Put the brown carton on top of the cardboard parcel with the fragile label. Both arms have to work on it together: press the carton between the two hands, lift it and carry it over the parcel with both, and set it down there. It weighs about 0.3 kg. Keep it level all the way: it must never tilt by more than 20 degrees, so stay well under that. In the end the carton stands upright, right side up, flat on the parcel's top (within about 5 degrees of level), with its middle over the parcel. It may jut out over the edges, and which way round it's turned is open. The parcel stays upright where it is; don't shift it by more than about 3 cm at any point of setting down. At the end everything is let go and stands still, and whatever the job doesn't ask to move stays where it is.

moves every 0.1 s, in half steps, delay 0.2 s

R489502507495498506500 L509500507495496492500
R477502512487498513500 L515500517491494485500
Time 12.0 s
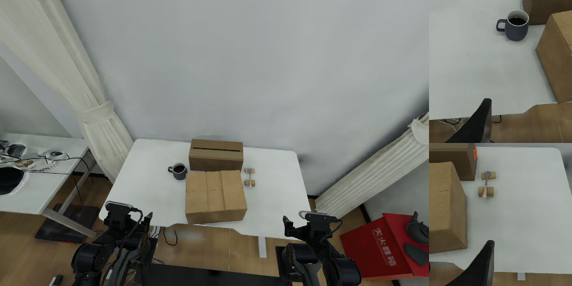C549 R584670307501566575600502497100 L434670313512567573599501483100

R460504521478498524500 L527500530484488473500
R448500530475498532500 L537498539481484463500
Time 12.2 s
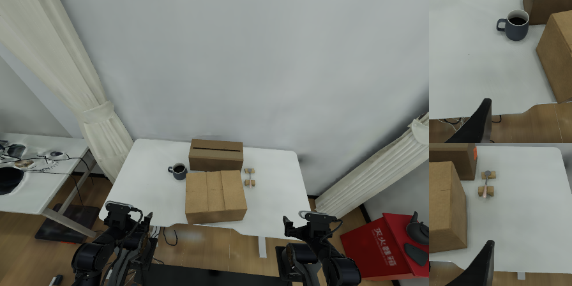C549 R584671307500567574600503497100 L434670313512568572599500484100

R445496537475498536500 L542500545480482457500
R445494539475500536500 L544500545478480458500
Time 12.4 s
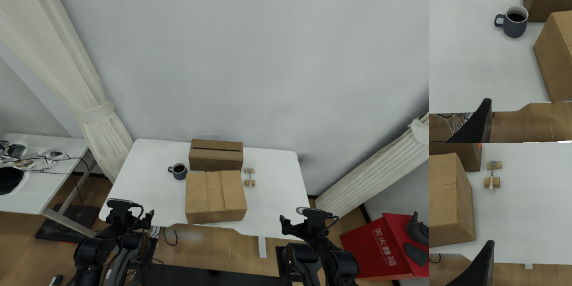C549 R580672308495573568599509497100 L436670315514571569599493488100

R447496540475502536500 L542504543477478458500
R449496542475506536500 L542508543477476460500
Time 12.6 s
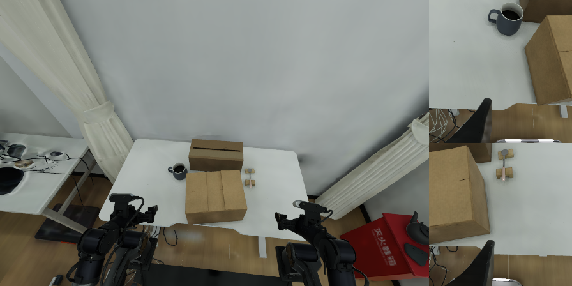C549 R576673310487578562598519496100 L439670319518573566598482494100

R452496546475510536500 L540510543477474462500
R454496546475512536500 L539512541475474462500
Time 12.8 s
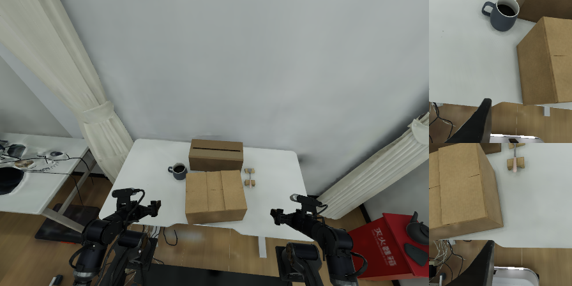C549 R572673313480581555596528494100 L441671322522575562596471501100

R458498548475514536500 L537516539475472464500
R458500550475514536500 L535518539473470464500
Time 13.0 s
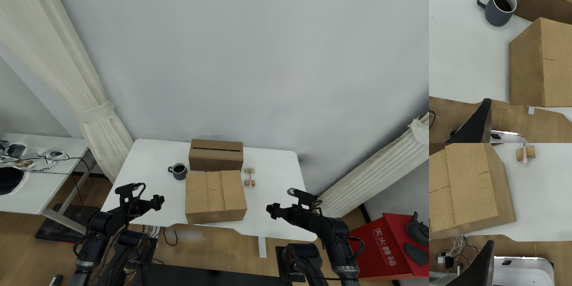C549 R568674316473583548593536489100 L444672325526577558592462509100

R462502551475516534500 L531522540473468466500
R464504553477518534500 L531524538473468468500
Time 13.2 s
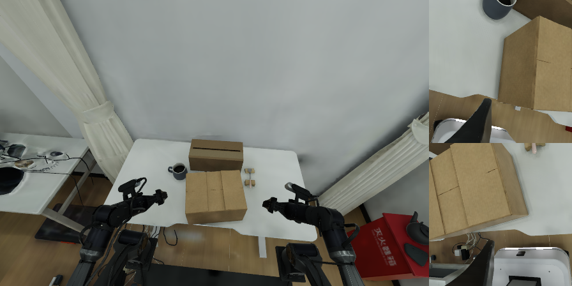C549 R565674319467584542588544483100 L446673328528579555587455520100

R468506555477520532500 L531526538473468470500
R470510557475522532500 L529528536473466470500
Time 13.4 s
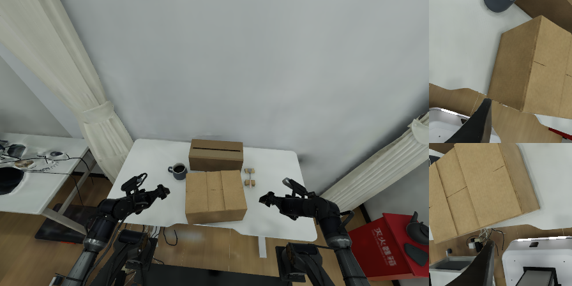C549 R562675322460584537583550476100 L449675331531580551581450530100

R474512556474524530500 L529530534472466472500
R477514558474526530500 L527532534472466472500
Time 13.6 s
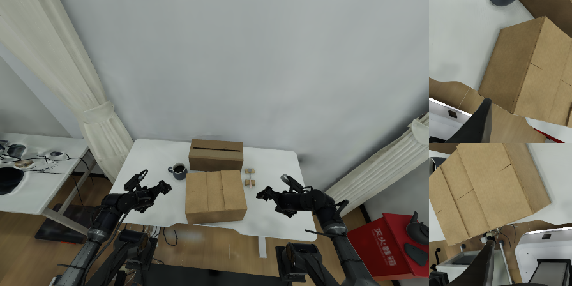C549 R559676326455583532577554467100 L450677334532581548574446541100

R479518558474526528500 L525534532472464474500
R481520558474526528500 L525536532472462476500
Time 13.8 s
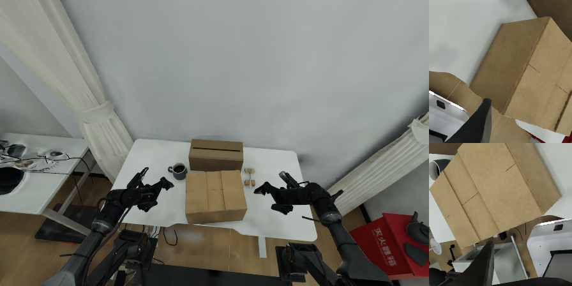C549 R557678330450582528571557458100 L452679337534583545566445552100

R483526558474528526500 L523538530472462478500
R485528559474530526500 L520540528472462478500
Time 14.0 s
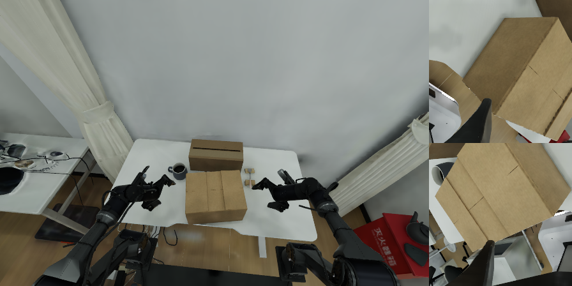C549 R555680334446580525563558449100 L454682339535584541557446562100

R489532559472530524500 L518542527472460480500
R491536559472532524500 L518544525472460480500
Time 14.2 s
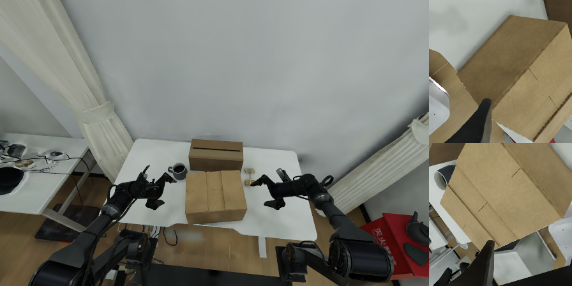C549 R553683338442578522555558440100 L455685341536585538547448572100

R492540555472532522500 L516546523472458482500
R494544553472532522500 L516548521473460484500
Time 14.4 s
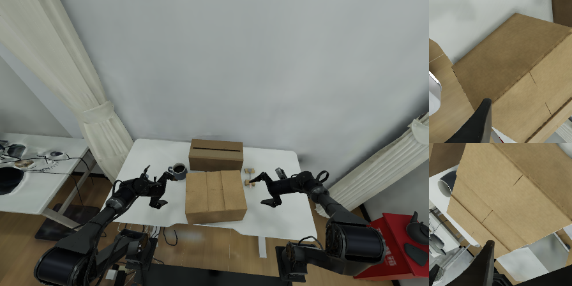C549 R553686342439577520547555431100 L456689344536586536537452579100

R498546550473532518500 L511548517473460486500
R500542544477528516500 L509544513477464490500
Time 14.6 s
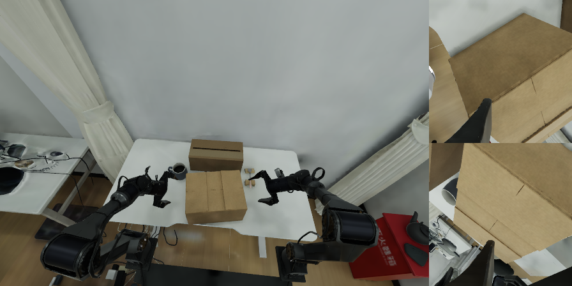C549 R552690346436575519537552423100 L457693345536587532525457587100

R501536538481524514500 L509538509481470491500
R502528530485520511500 L506532505483476493500
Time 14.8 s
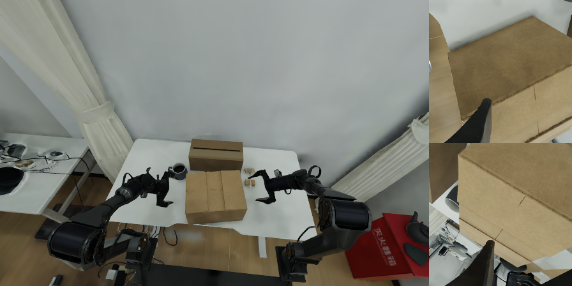C549 R552694349434573518529547416100 L458697347536589530515463592100

R502522526489518509500 L506528502486480495500
R502518522491514507500 L504524500488484495500
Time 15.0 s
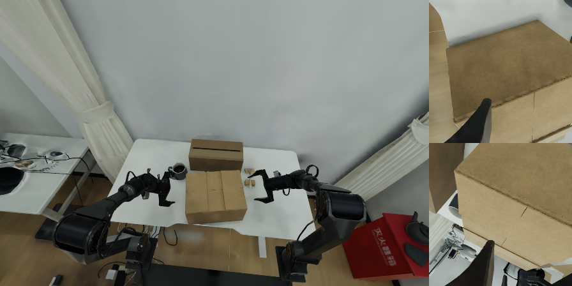C549 R552698351433572518522543412100 L458699348535589529507467594100

R502516520490512505500 L504520500492486497500
R503514518492512505500 L504518500492488497500
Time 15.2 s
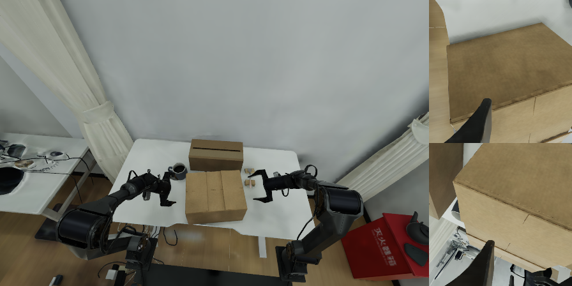C549 R552700353433572519518540410100 L458701348535590527502470595100

R503514516492512505500 L504520500492488497500
R503514516492512505500 L504520500490488497500
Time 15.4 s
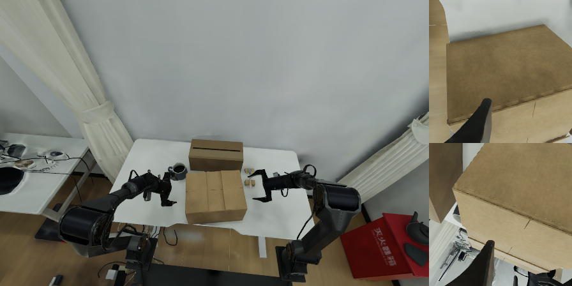C549 R552701354432571518516538409100 L458702348534590527499472596100

R501510514494508504500 L504516500492490497500
R501506512496506504500 L502512498494492498500
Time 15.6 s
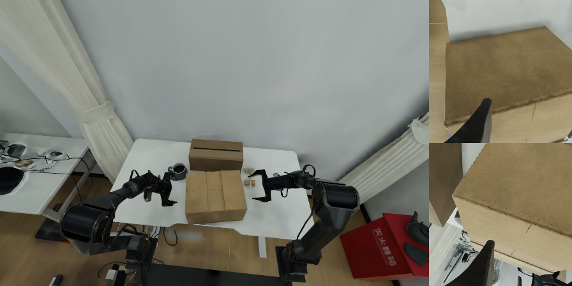C549 R552703354432571519513536408100 L458703348534590526496474596100

R501500510 L502506498498494498500
R503498510 L502504498
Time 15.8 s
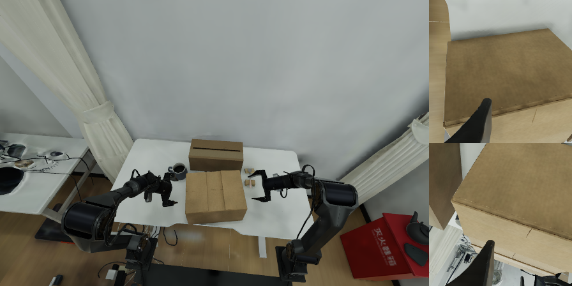C549 R552704355432571518511535407100 L458704348534591525494475597100

R501498508 L504506498
R501498508 L504506496
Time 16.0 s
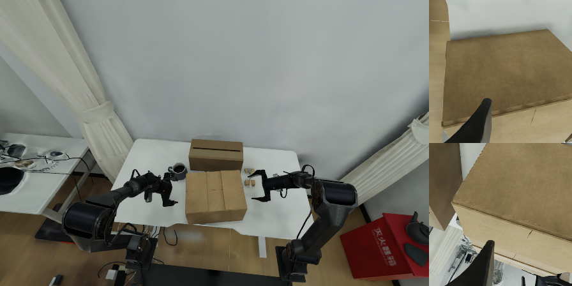C549 R552704355432571519511535407100 L458704349534591526493475597100

R500498504 L504504496
L502504496
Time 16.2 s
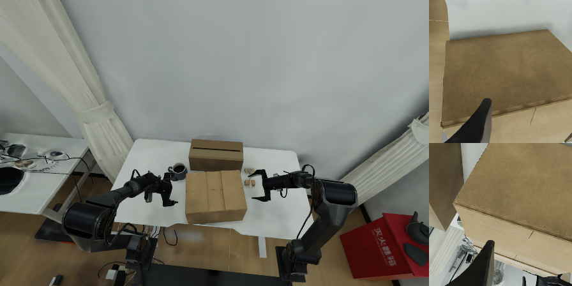C549 R552704355432571519510535407100 L458705349534590526492475597100

hold
hold
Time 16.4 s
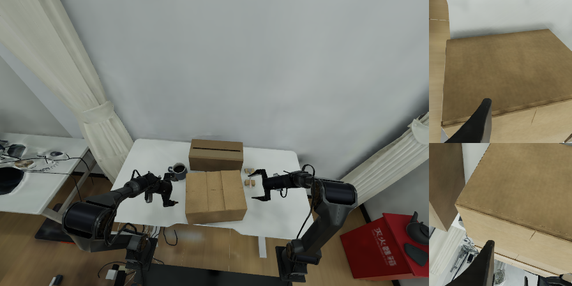C549 R552704356432571520510535407100 L459705348534590526492476597100

hold
hold
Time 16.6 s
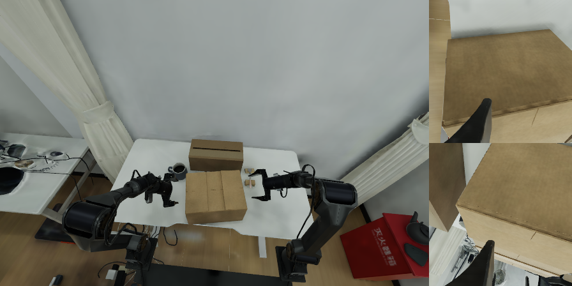C549 R552704356432571520509535407100 L459705348534591525491476597100

hold
R496520500 L502518502
R496542500 L504536502
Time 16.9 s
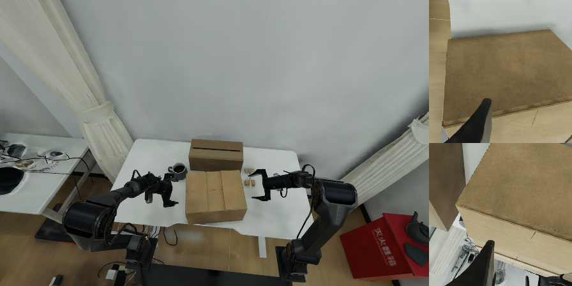C549 R552704356432571520509535407100 L459705348534591525491476597100

R492568499 L508556501
R490584497 L510564503
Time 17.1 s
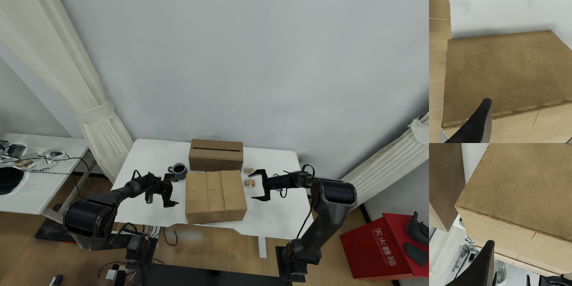C549 R552705356431570519508534406100 L459707348534591525491477597100

R492566495 L508546503
R487562493502498494500 L510544505
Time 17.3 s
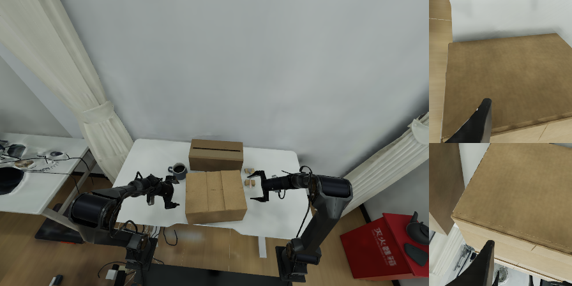C549 R551710357430569520507534406100 L460712348534591524491477597100

R481564491502498496500 L516546505
R475558488 L524544504
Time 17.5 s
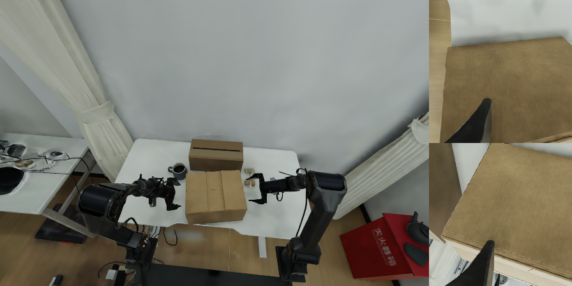C549 R551716357431569520507534406100 L461716348534591525490477597100

R471546486 L529532506
R467526487502496496500 L535516507
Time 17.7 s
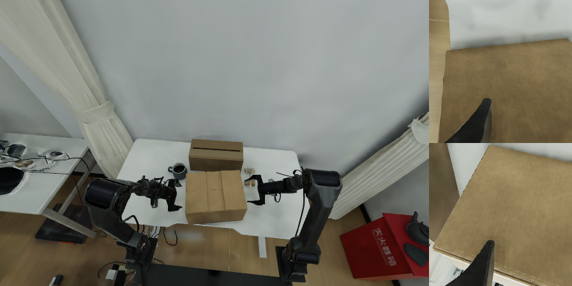C549 R549720357431569520506534406100 L462720348534591525491477597100

R463516487502496496500 L537504507
R463508487500496496500 L541496511
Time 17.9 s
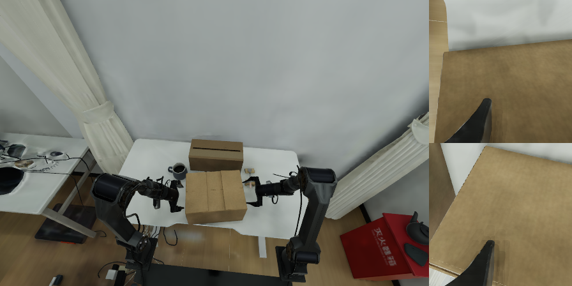C549 R547723357431569521506534406100 L464723348533591525490477597100

R463506485 L541492515
R470504482 L531490516
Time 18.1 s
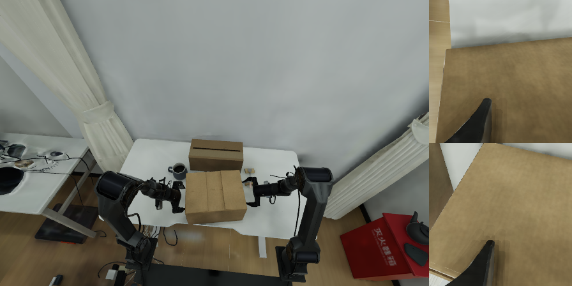C549 R544724357431569521506535407100 L466724347532591524491477597100

R472500482 L531488514
R472498482 L531486514501502492500
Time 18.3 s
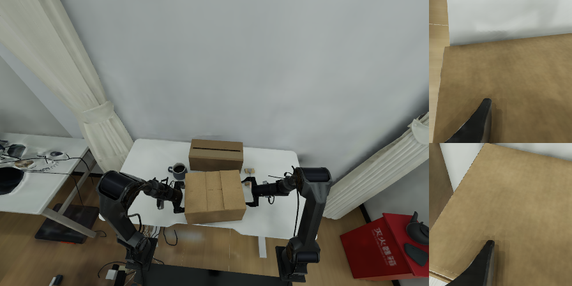C549 R543724357433571522506535407100 L467724348530592525492477597100

R472498482498494502500 L531484514501502490500
R472496482498494502500 L531484514501502490500
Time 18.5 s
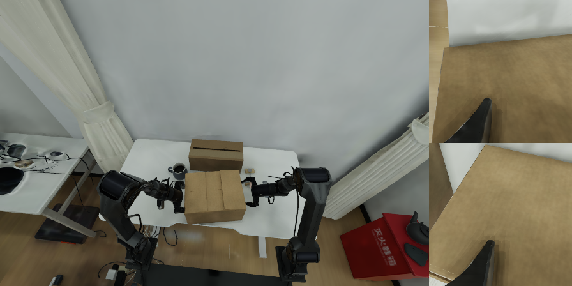C549 R543725357434571522507535407100 L467724348529592525492476597100

R472496482498494502500 L531484514501502490500
R474494482498494504500 L529482514501502490500
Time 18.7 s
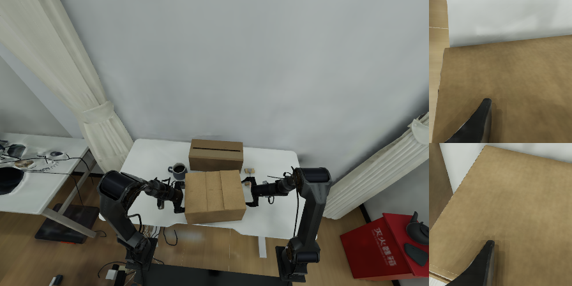C549 R543725357434572522507535407100 L467724348528593525492477597100

R476492482498494504500 L527480512501502488500
R478484482498494504500 L525474512503502488500
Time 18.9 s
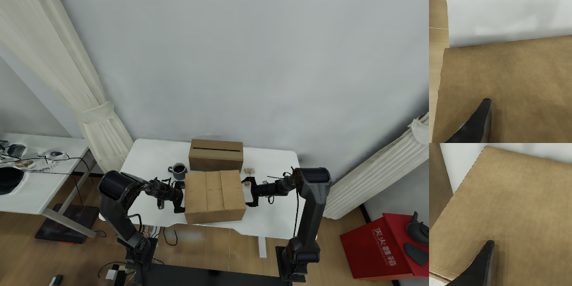C549 R543725357435572523507535407100 L467724348528593525492477597100

R480476482498492506500 L521466510503502488500
R482464481496494506500 L519454511503502488500
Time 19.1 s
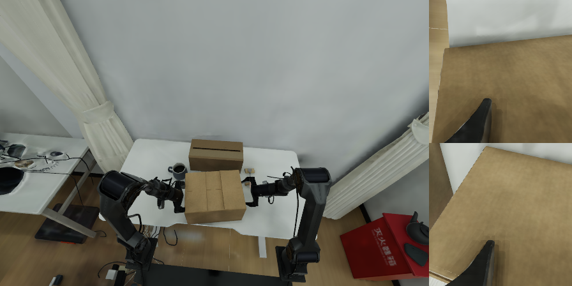C549 R543725357435572523507535407100 L467724348528593524493477597100

R484452481496492506500 L515444509501502490500
R484442481498492506500 L513438507501502492500
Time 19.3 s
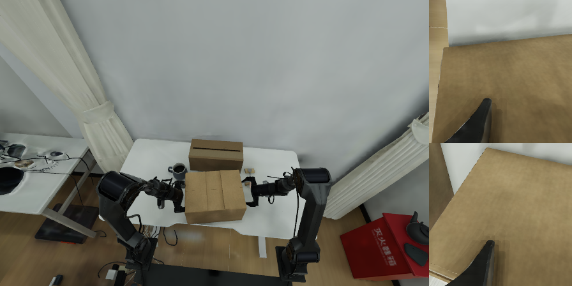C549 R544724357435573523506535407100 L467723348529593525492477597100

R485438483499492508500 L510436505502502494500
R481452484501492508500 L506454505
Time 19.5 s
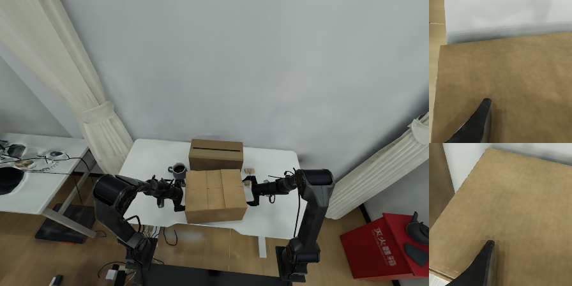C549 R544721357436573522506534406100 L468719349531592525492476597100

R481468484501492508500 L507470507
R479478486501492508500 L505482510
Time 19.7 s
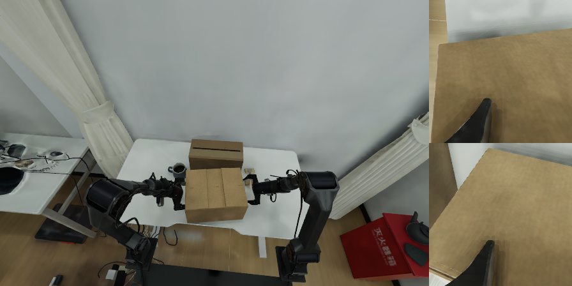C549 R544718357436573522506534406100 L469716348532592525492477597100

R479482486501492508500 L505484512
R479482486501492508500 L505484512506502496500
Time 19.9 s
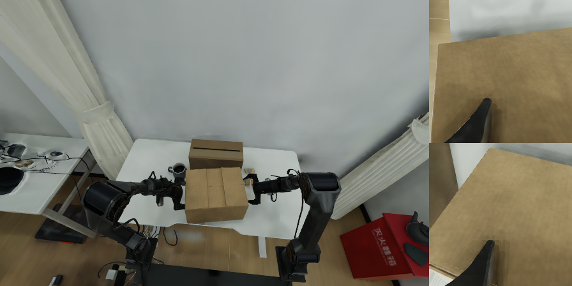C549 R544717357436573522506534406100 L469715348532592524492478597100

R479482486501492508500 L505484514506502498500
R481484486500492506500 L505486512
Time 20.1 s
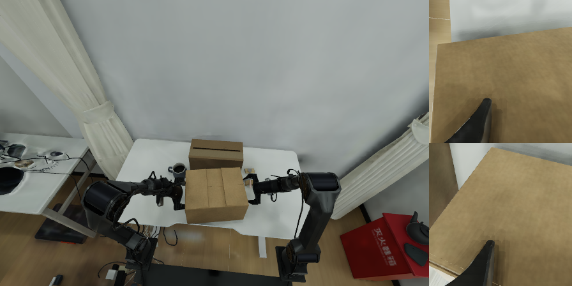C549 R544717357436573522507534406100 L469715348532592524492478597100

R483488487498494506500 L505490510
R483492487498494506500 L505492508
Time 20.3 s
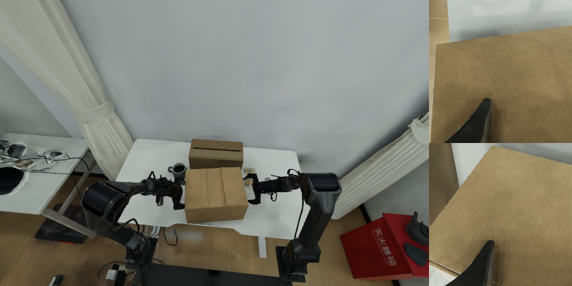C549 R544716357435573522507535407100 L469714348533591524492477597100

R485494487498494506500 L504494506
R485494489498496504500 L504494506
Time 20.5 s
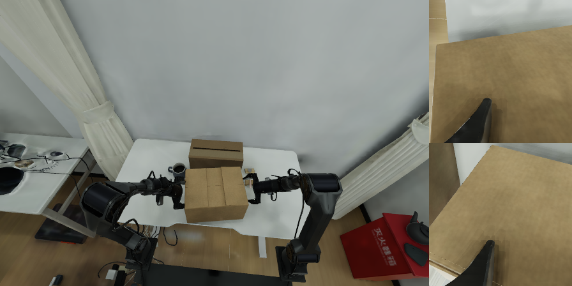C549 R544715357435573523507535407100 L469713348533591524493477597100

R487496489498496504500 L504494506
R487496489498496504500 L505496508
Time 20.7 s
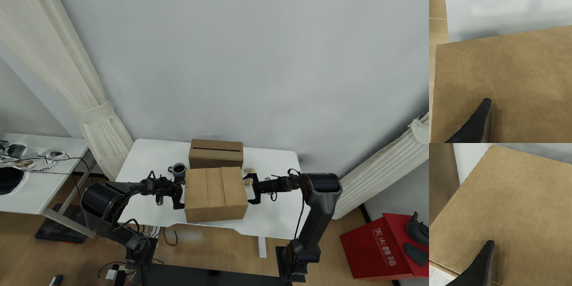C549 R544715357435572522507535407100 L469713348533591524493477597100

R485496489498496504500 L504496506
R485496489498496504500 L504496506
R487496489498496504500 L504496506
R487496489498494504500 L504496506
R485496489498494504500 L504496506
R485496491498496504500 L504496506
R485496491498496504500 L504496506
R485470491498496504500 L504472506
R485446491498496504500 L504446506
R485408491498496504500 L504406506
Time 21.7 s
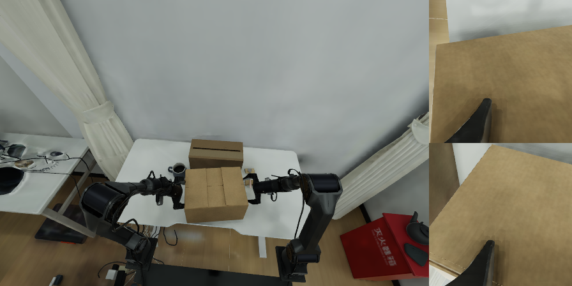C549 R544715357435573522507535407100 L469713348533591524493477597100

R485380491498494504500 L504382506
R486366505498494504500 L505370516
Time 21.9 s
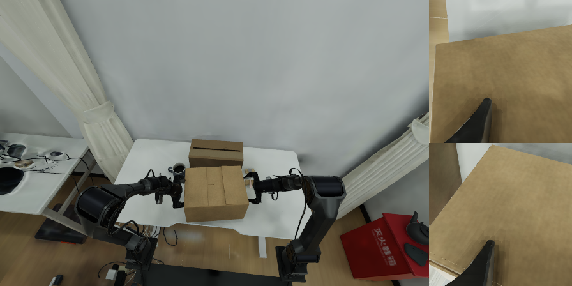C549 R544710356435573523506535406100 L469708348533591524494477597100

R487364517 L506370528500496496500
R490382547500498500500 L511388559500498494500
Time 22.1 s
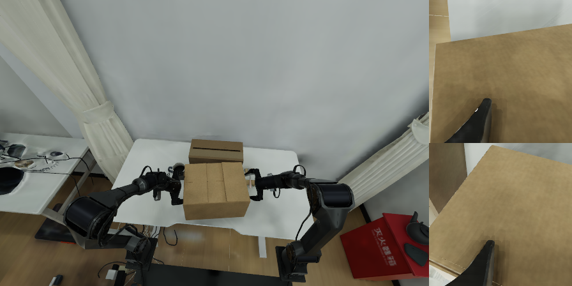C549 R544701357435572523506535406100 L469698349533591524494477597100

R494396571502500498500 L513404587501500490500
R497428583502500496500 L514436599503502490500
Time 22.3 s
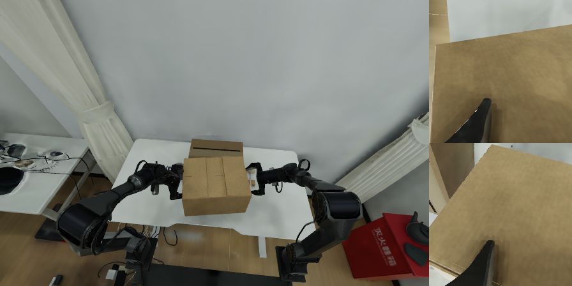C549 R544690359434572522506534406100 L469688351533592523494477597100

R497454585504502494500 L516462599503502488500
R497476585502502494500 L518478595501502488500
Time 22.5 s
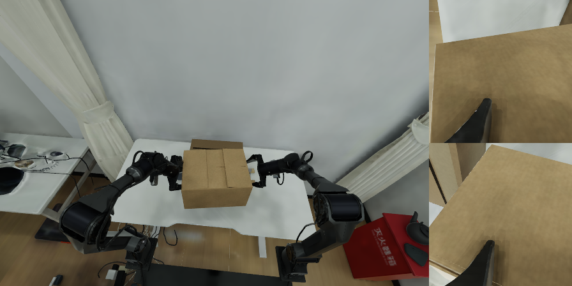C549 R544682365435573522506534406100 L469679358534591523495477597100

R495488561 L515490567501500490500
R495492565506500496500 L515494567501498490500
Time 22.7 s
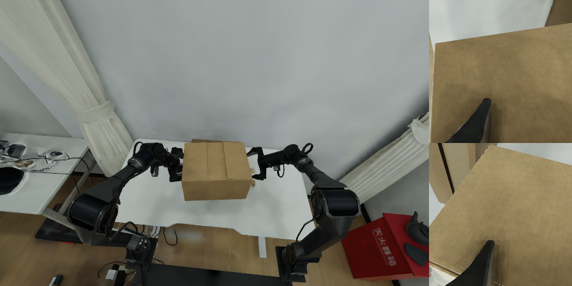C549 R545678371436574522505533406100 L469676366536591523496477597100

R496494575508500495500 L516498575499498488500
R497492591510502495500 L517498591501500486500
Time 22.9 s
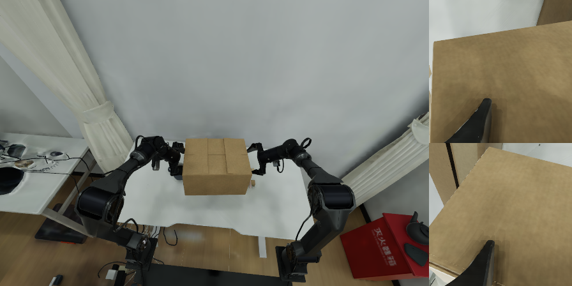C549 R545678376437575522504531405100 L469675371537590523497477597100

R496494569510500495500 L517500567501498488500
R496494571510500495500 L517502567501498488500
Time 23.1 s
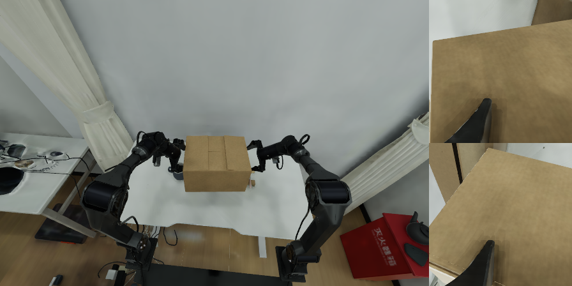C549 R546678381438576521504530405100 L470675377538590522498477597100

R496494579510500495500 L518502573499498488500
R496494595512502495500 L517500589499500488500
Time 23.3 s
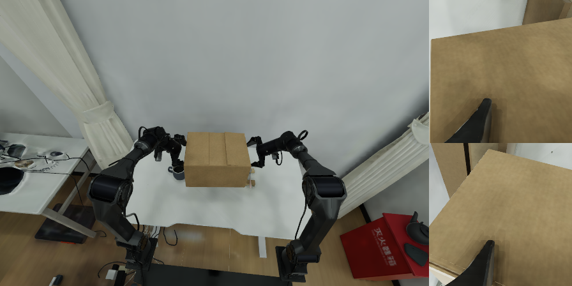C549 R546678386440577522504530405100 L470675383540589522498477597100

R494494573512502497500 L517502565499498488500
R494494573512502497500 L517502565499500488500
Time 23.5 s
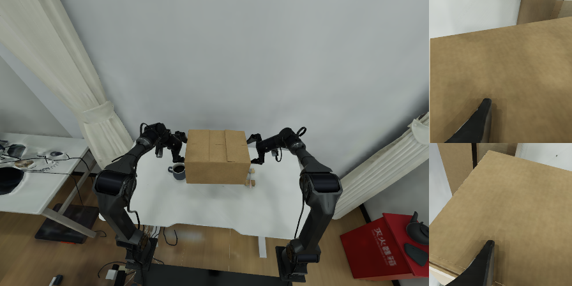C549 R547678391441578522504529404100 L470675389542588522498477597100

R495492583512502495500 L518502571499500488500
R494490599512504495500 L519502587499500488500
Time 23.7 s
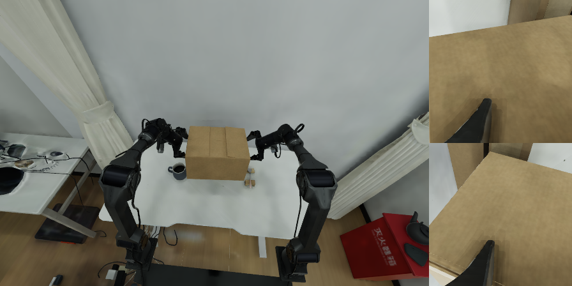C549 R547678396442578522503529404100 L471675395543588522499477597100

R492490575512502497500 L517504561499498488500
R492496573514502497500 L517510557497500488500
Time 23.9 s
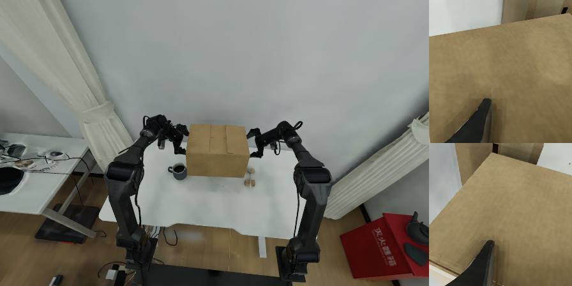C549 R548679401443580522503528404100 L471675401544587522499476597100

R492500579514504499500 L519516561497500488500
R492506579516504499500 L519524559497500490500
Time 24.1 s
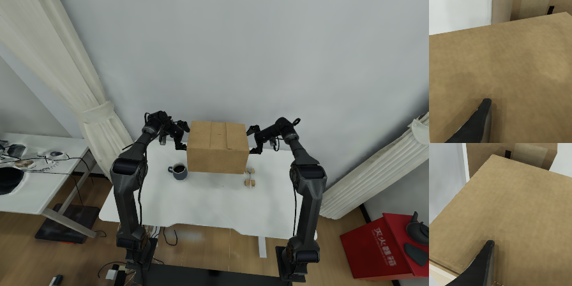C549 R548679406445581522503528404100 L471675406546586522499476597100

R492512569514504499500 L518530547497500490500
R488514553514502501500 L516534527497500490500
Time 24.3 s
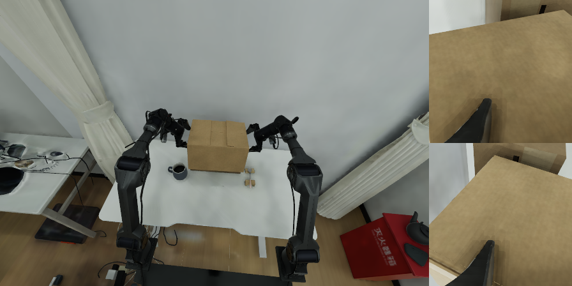C549 R549680410446581522503528404100 L472676411547586521500476597100

R489516543514502501500 L515532517497498492500
R491524535512502501500 L515530511497498492500
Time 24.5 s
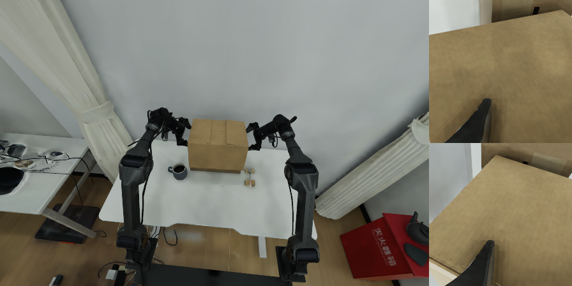C549 R549682414447582523502528404100 L472678415548585521500477597100

R490528531512502501500 L515534509500498494500
R490530531512502501500 L515534509500498494500
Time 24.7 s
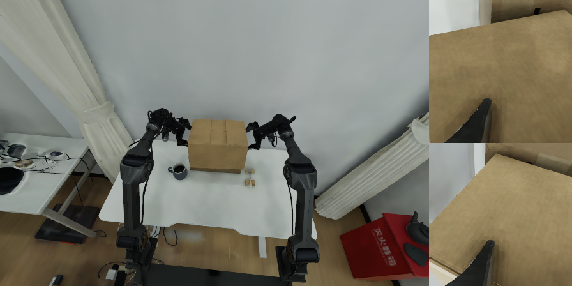C549 R549682414447582523502528404100 L472680415549585520500477597100

R490534529512502501500 L513534509500496494500
R500528528512502503500 L501528508500496494500
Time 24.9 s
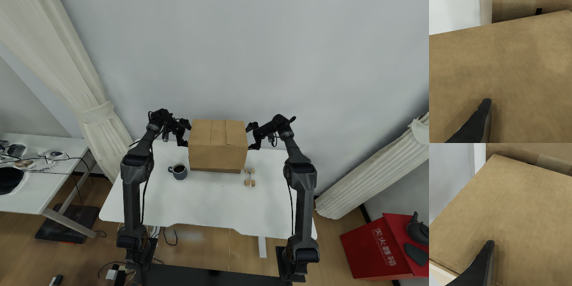C549 R549683415447582523503529404100 L472681416549585519501477597100

R510522527510502503500 L491524507500496494500
R524512528510502503500 L476516506500496496500
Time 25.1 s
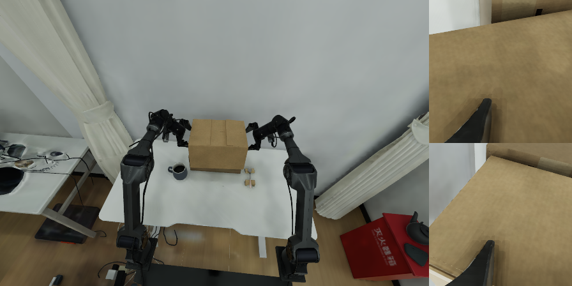C549 R549684415447582523503529404100 L472682416550585519501477597100

R541506531510504501500 L464510505500496496500
R559490535514506501500 L448496504500494498500
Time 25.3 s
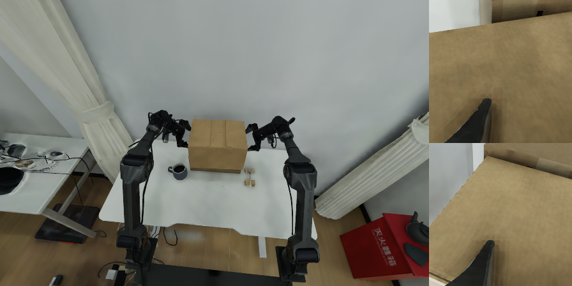C549 R549685414446581522504529404100 L472683416550584519501477597100

R573472540518510503500 L436484499502496498500
R580444544524516502500 L434464497504492500500
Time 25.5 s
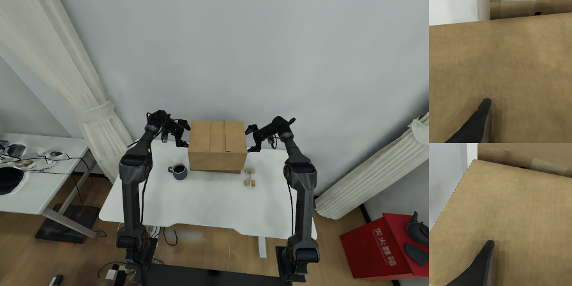C549 R549686413446582519507527404100 L470682416552583521499476597100

R575422540528518502500 L439448495508492499500
R553432534524514502500 L461466493506494500500
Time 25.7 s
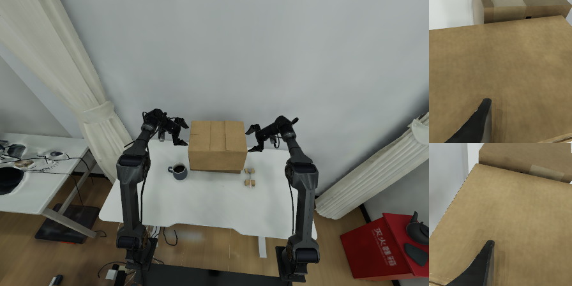C549 R554685414446581521506528404100 L466679417552582524497474597100

R535454531520510500500 L477490494
R524480528514508501500 L489512493
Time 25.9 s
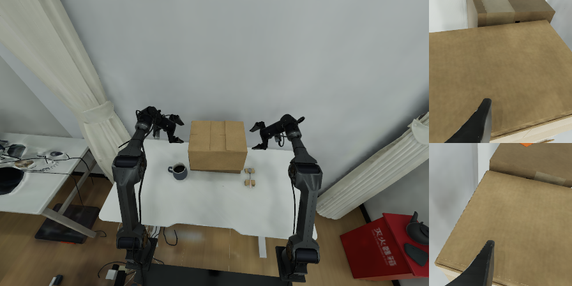C549 R558680415446580526503532405100 L461673418551581528494470595100

R522490526512508501500 L489524493494500500500
R522490526512508501500 L489526493494500502500
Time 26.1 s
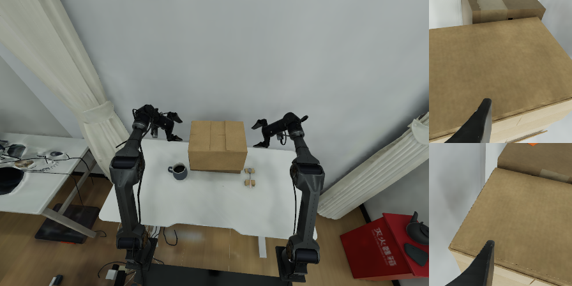C549 R559677415446580528502534406100 L460670418551580530493468595100

R522490528512508501500 L491524493494500502500
R520490526512508501500 L494518495
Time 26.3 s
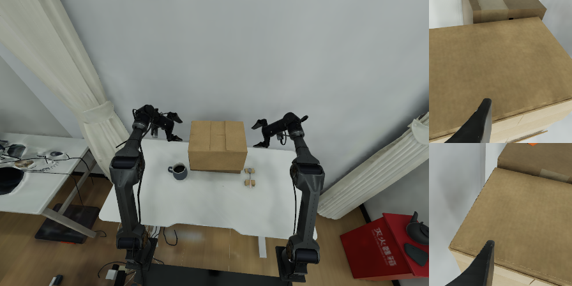C549 R559677415446580528502534406100 L460670417551580530494469595100

R516492523510506499500 L494512498
R510494519508506499500 L496508500
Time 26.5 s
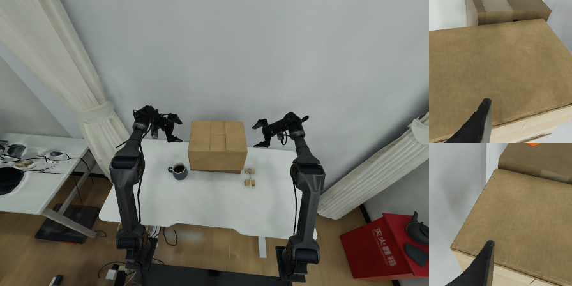C549 R560677415446579528501535406100 L460672417551581528494470595100

R505494514506504500500 L496506500
R503498510 L496506500
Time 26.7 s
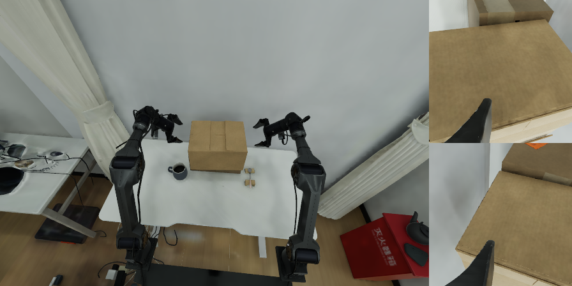C549 R561676417446579531500536407100 L460672416551581528494471595100

R500500504 L496504500
L496502502
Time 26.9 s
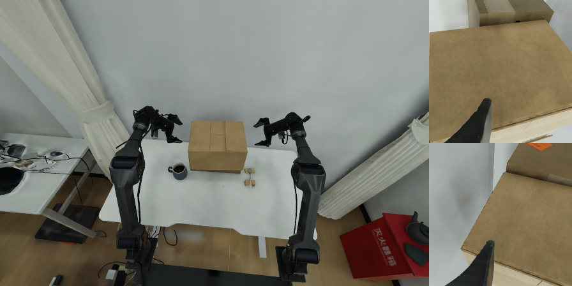C549 R561676418447578532499538407100 L460673416551581528494471596100

hold
hold
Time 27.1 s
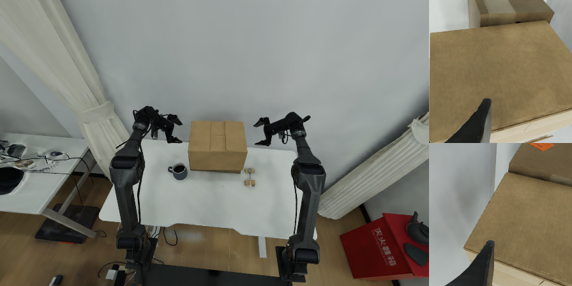C549 R561675418447578533499538408100 L460673416551581528494471596100

hold
hold
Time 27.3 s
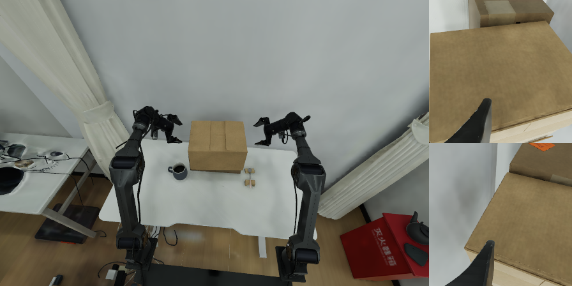C549 R561675418447578533499539408100 L460673416551581528494471596100

hold
hold
hold
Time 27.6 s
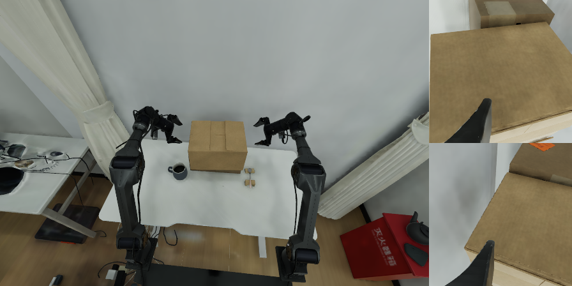C549 R561675418447578533499539408100 L460673416551582527494471596100

hold
hold
hold
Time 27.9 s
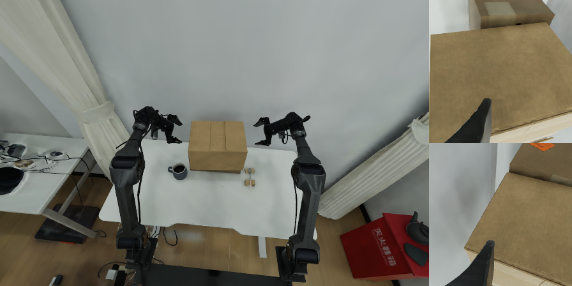C549 R561675418447578533499539408100 L460673416551582527494471596100

hold
hold
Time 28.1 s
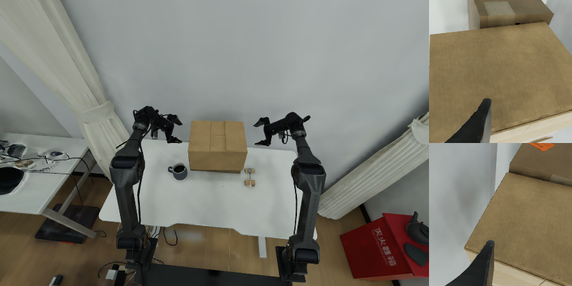C549 R561675418447578533499539408100 L460673416551581528494471596100

hold
hold
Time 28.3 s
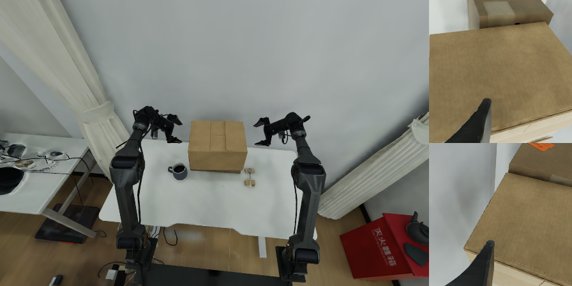C549 R561676418447578533499538408100 L460673416551581528494471596100

done
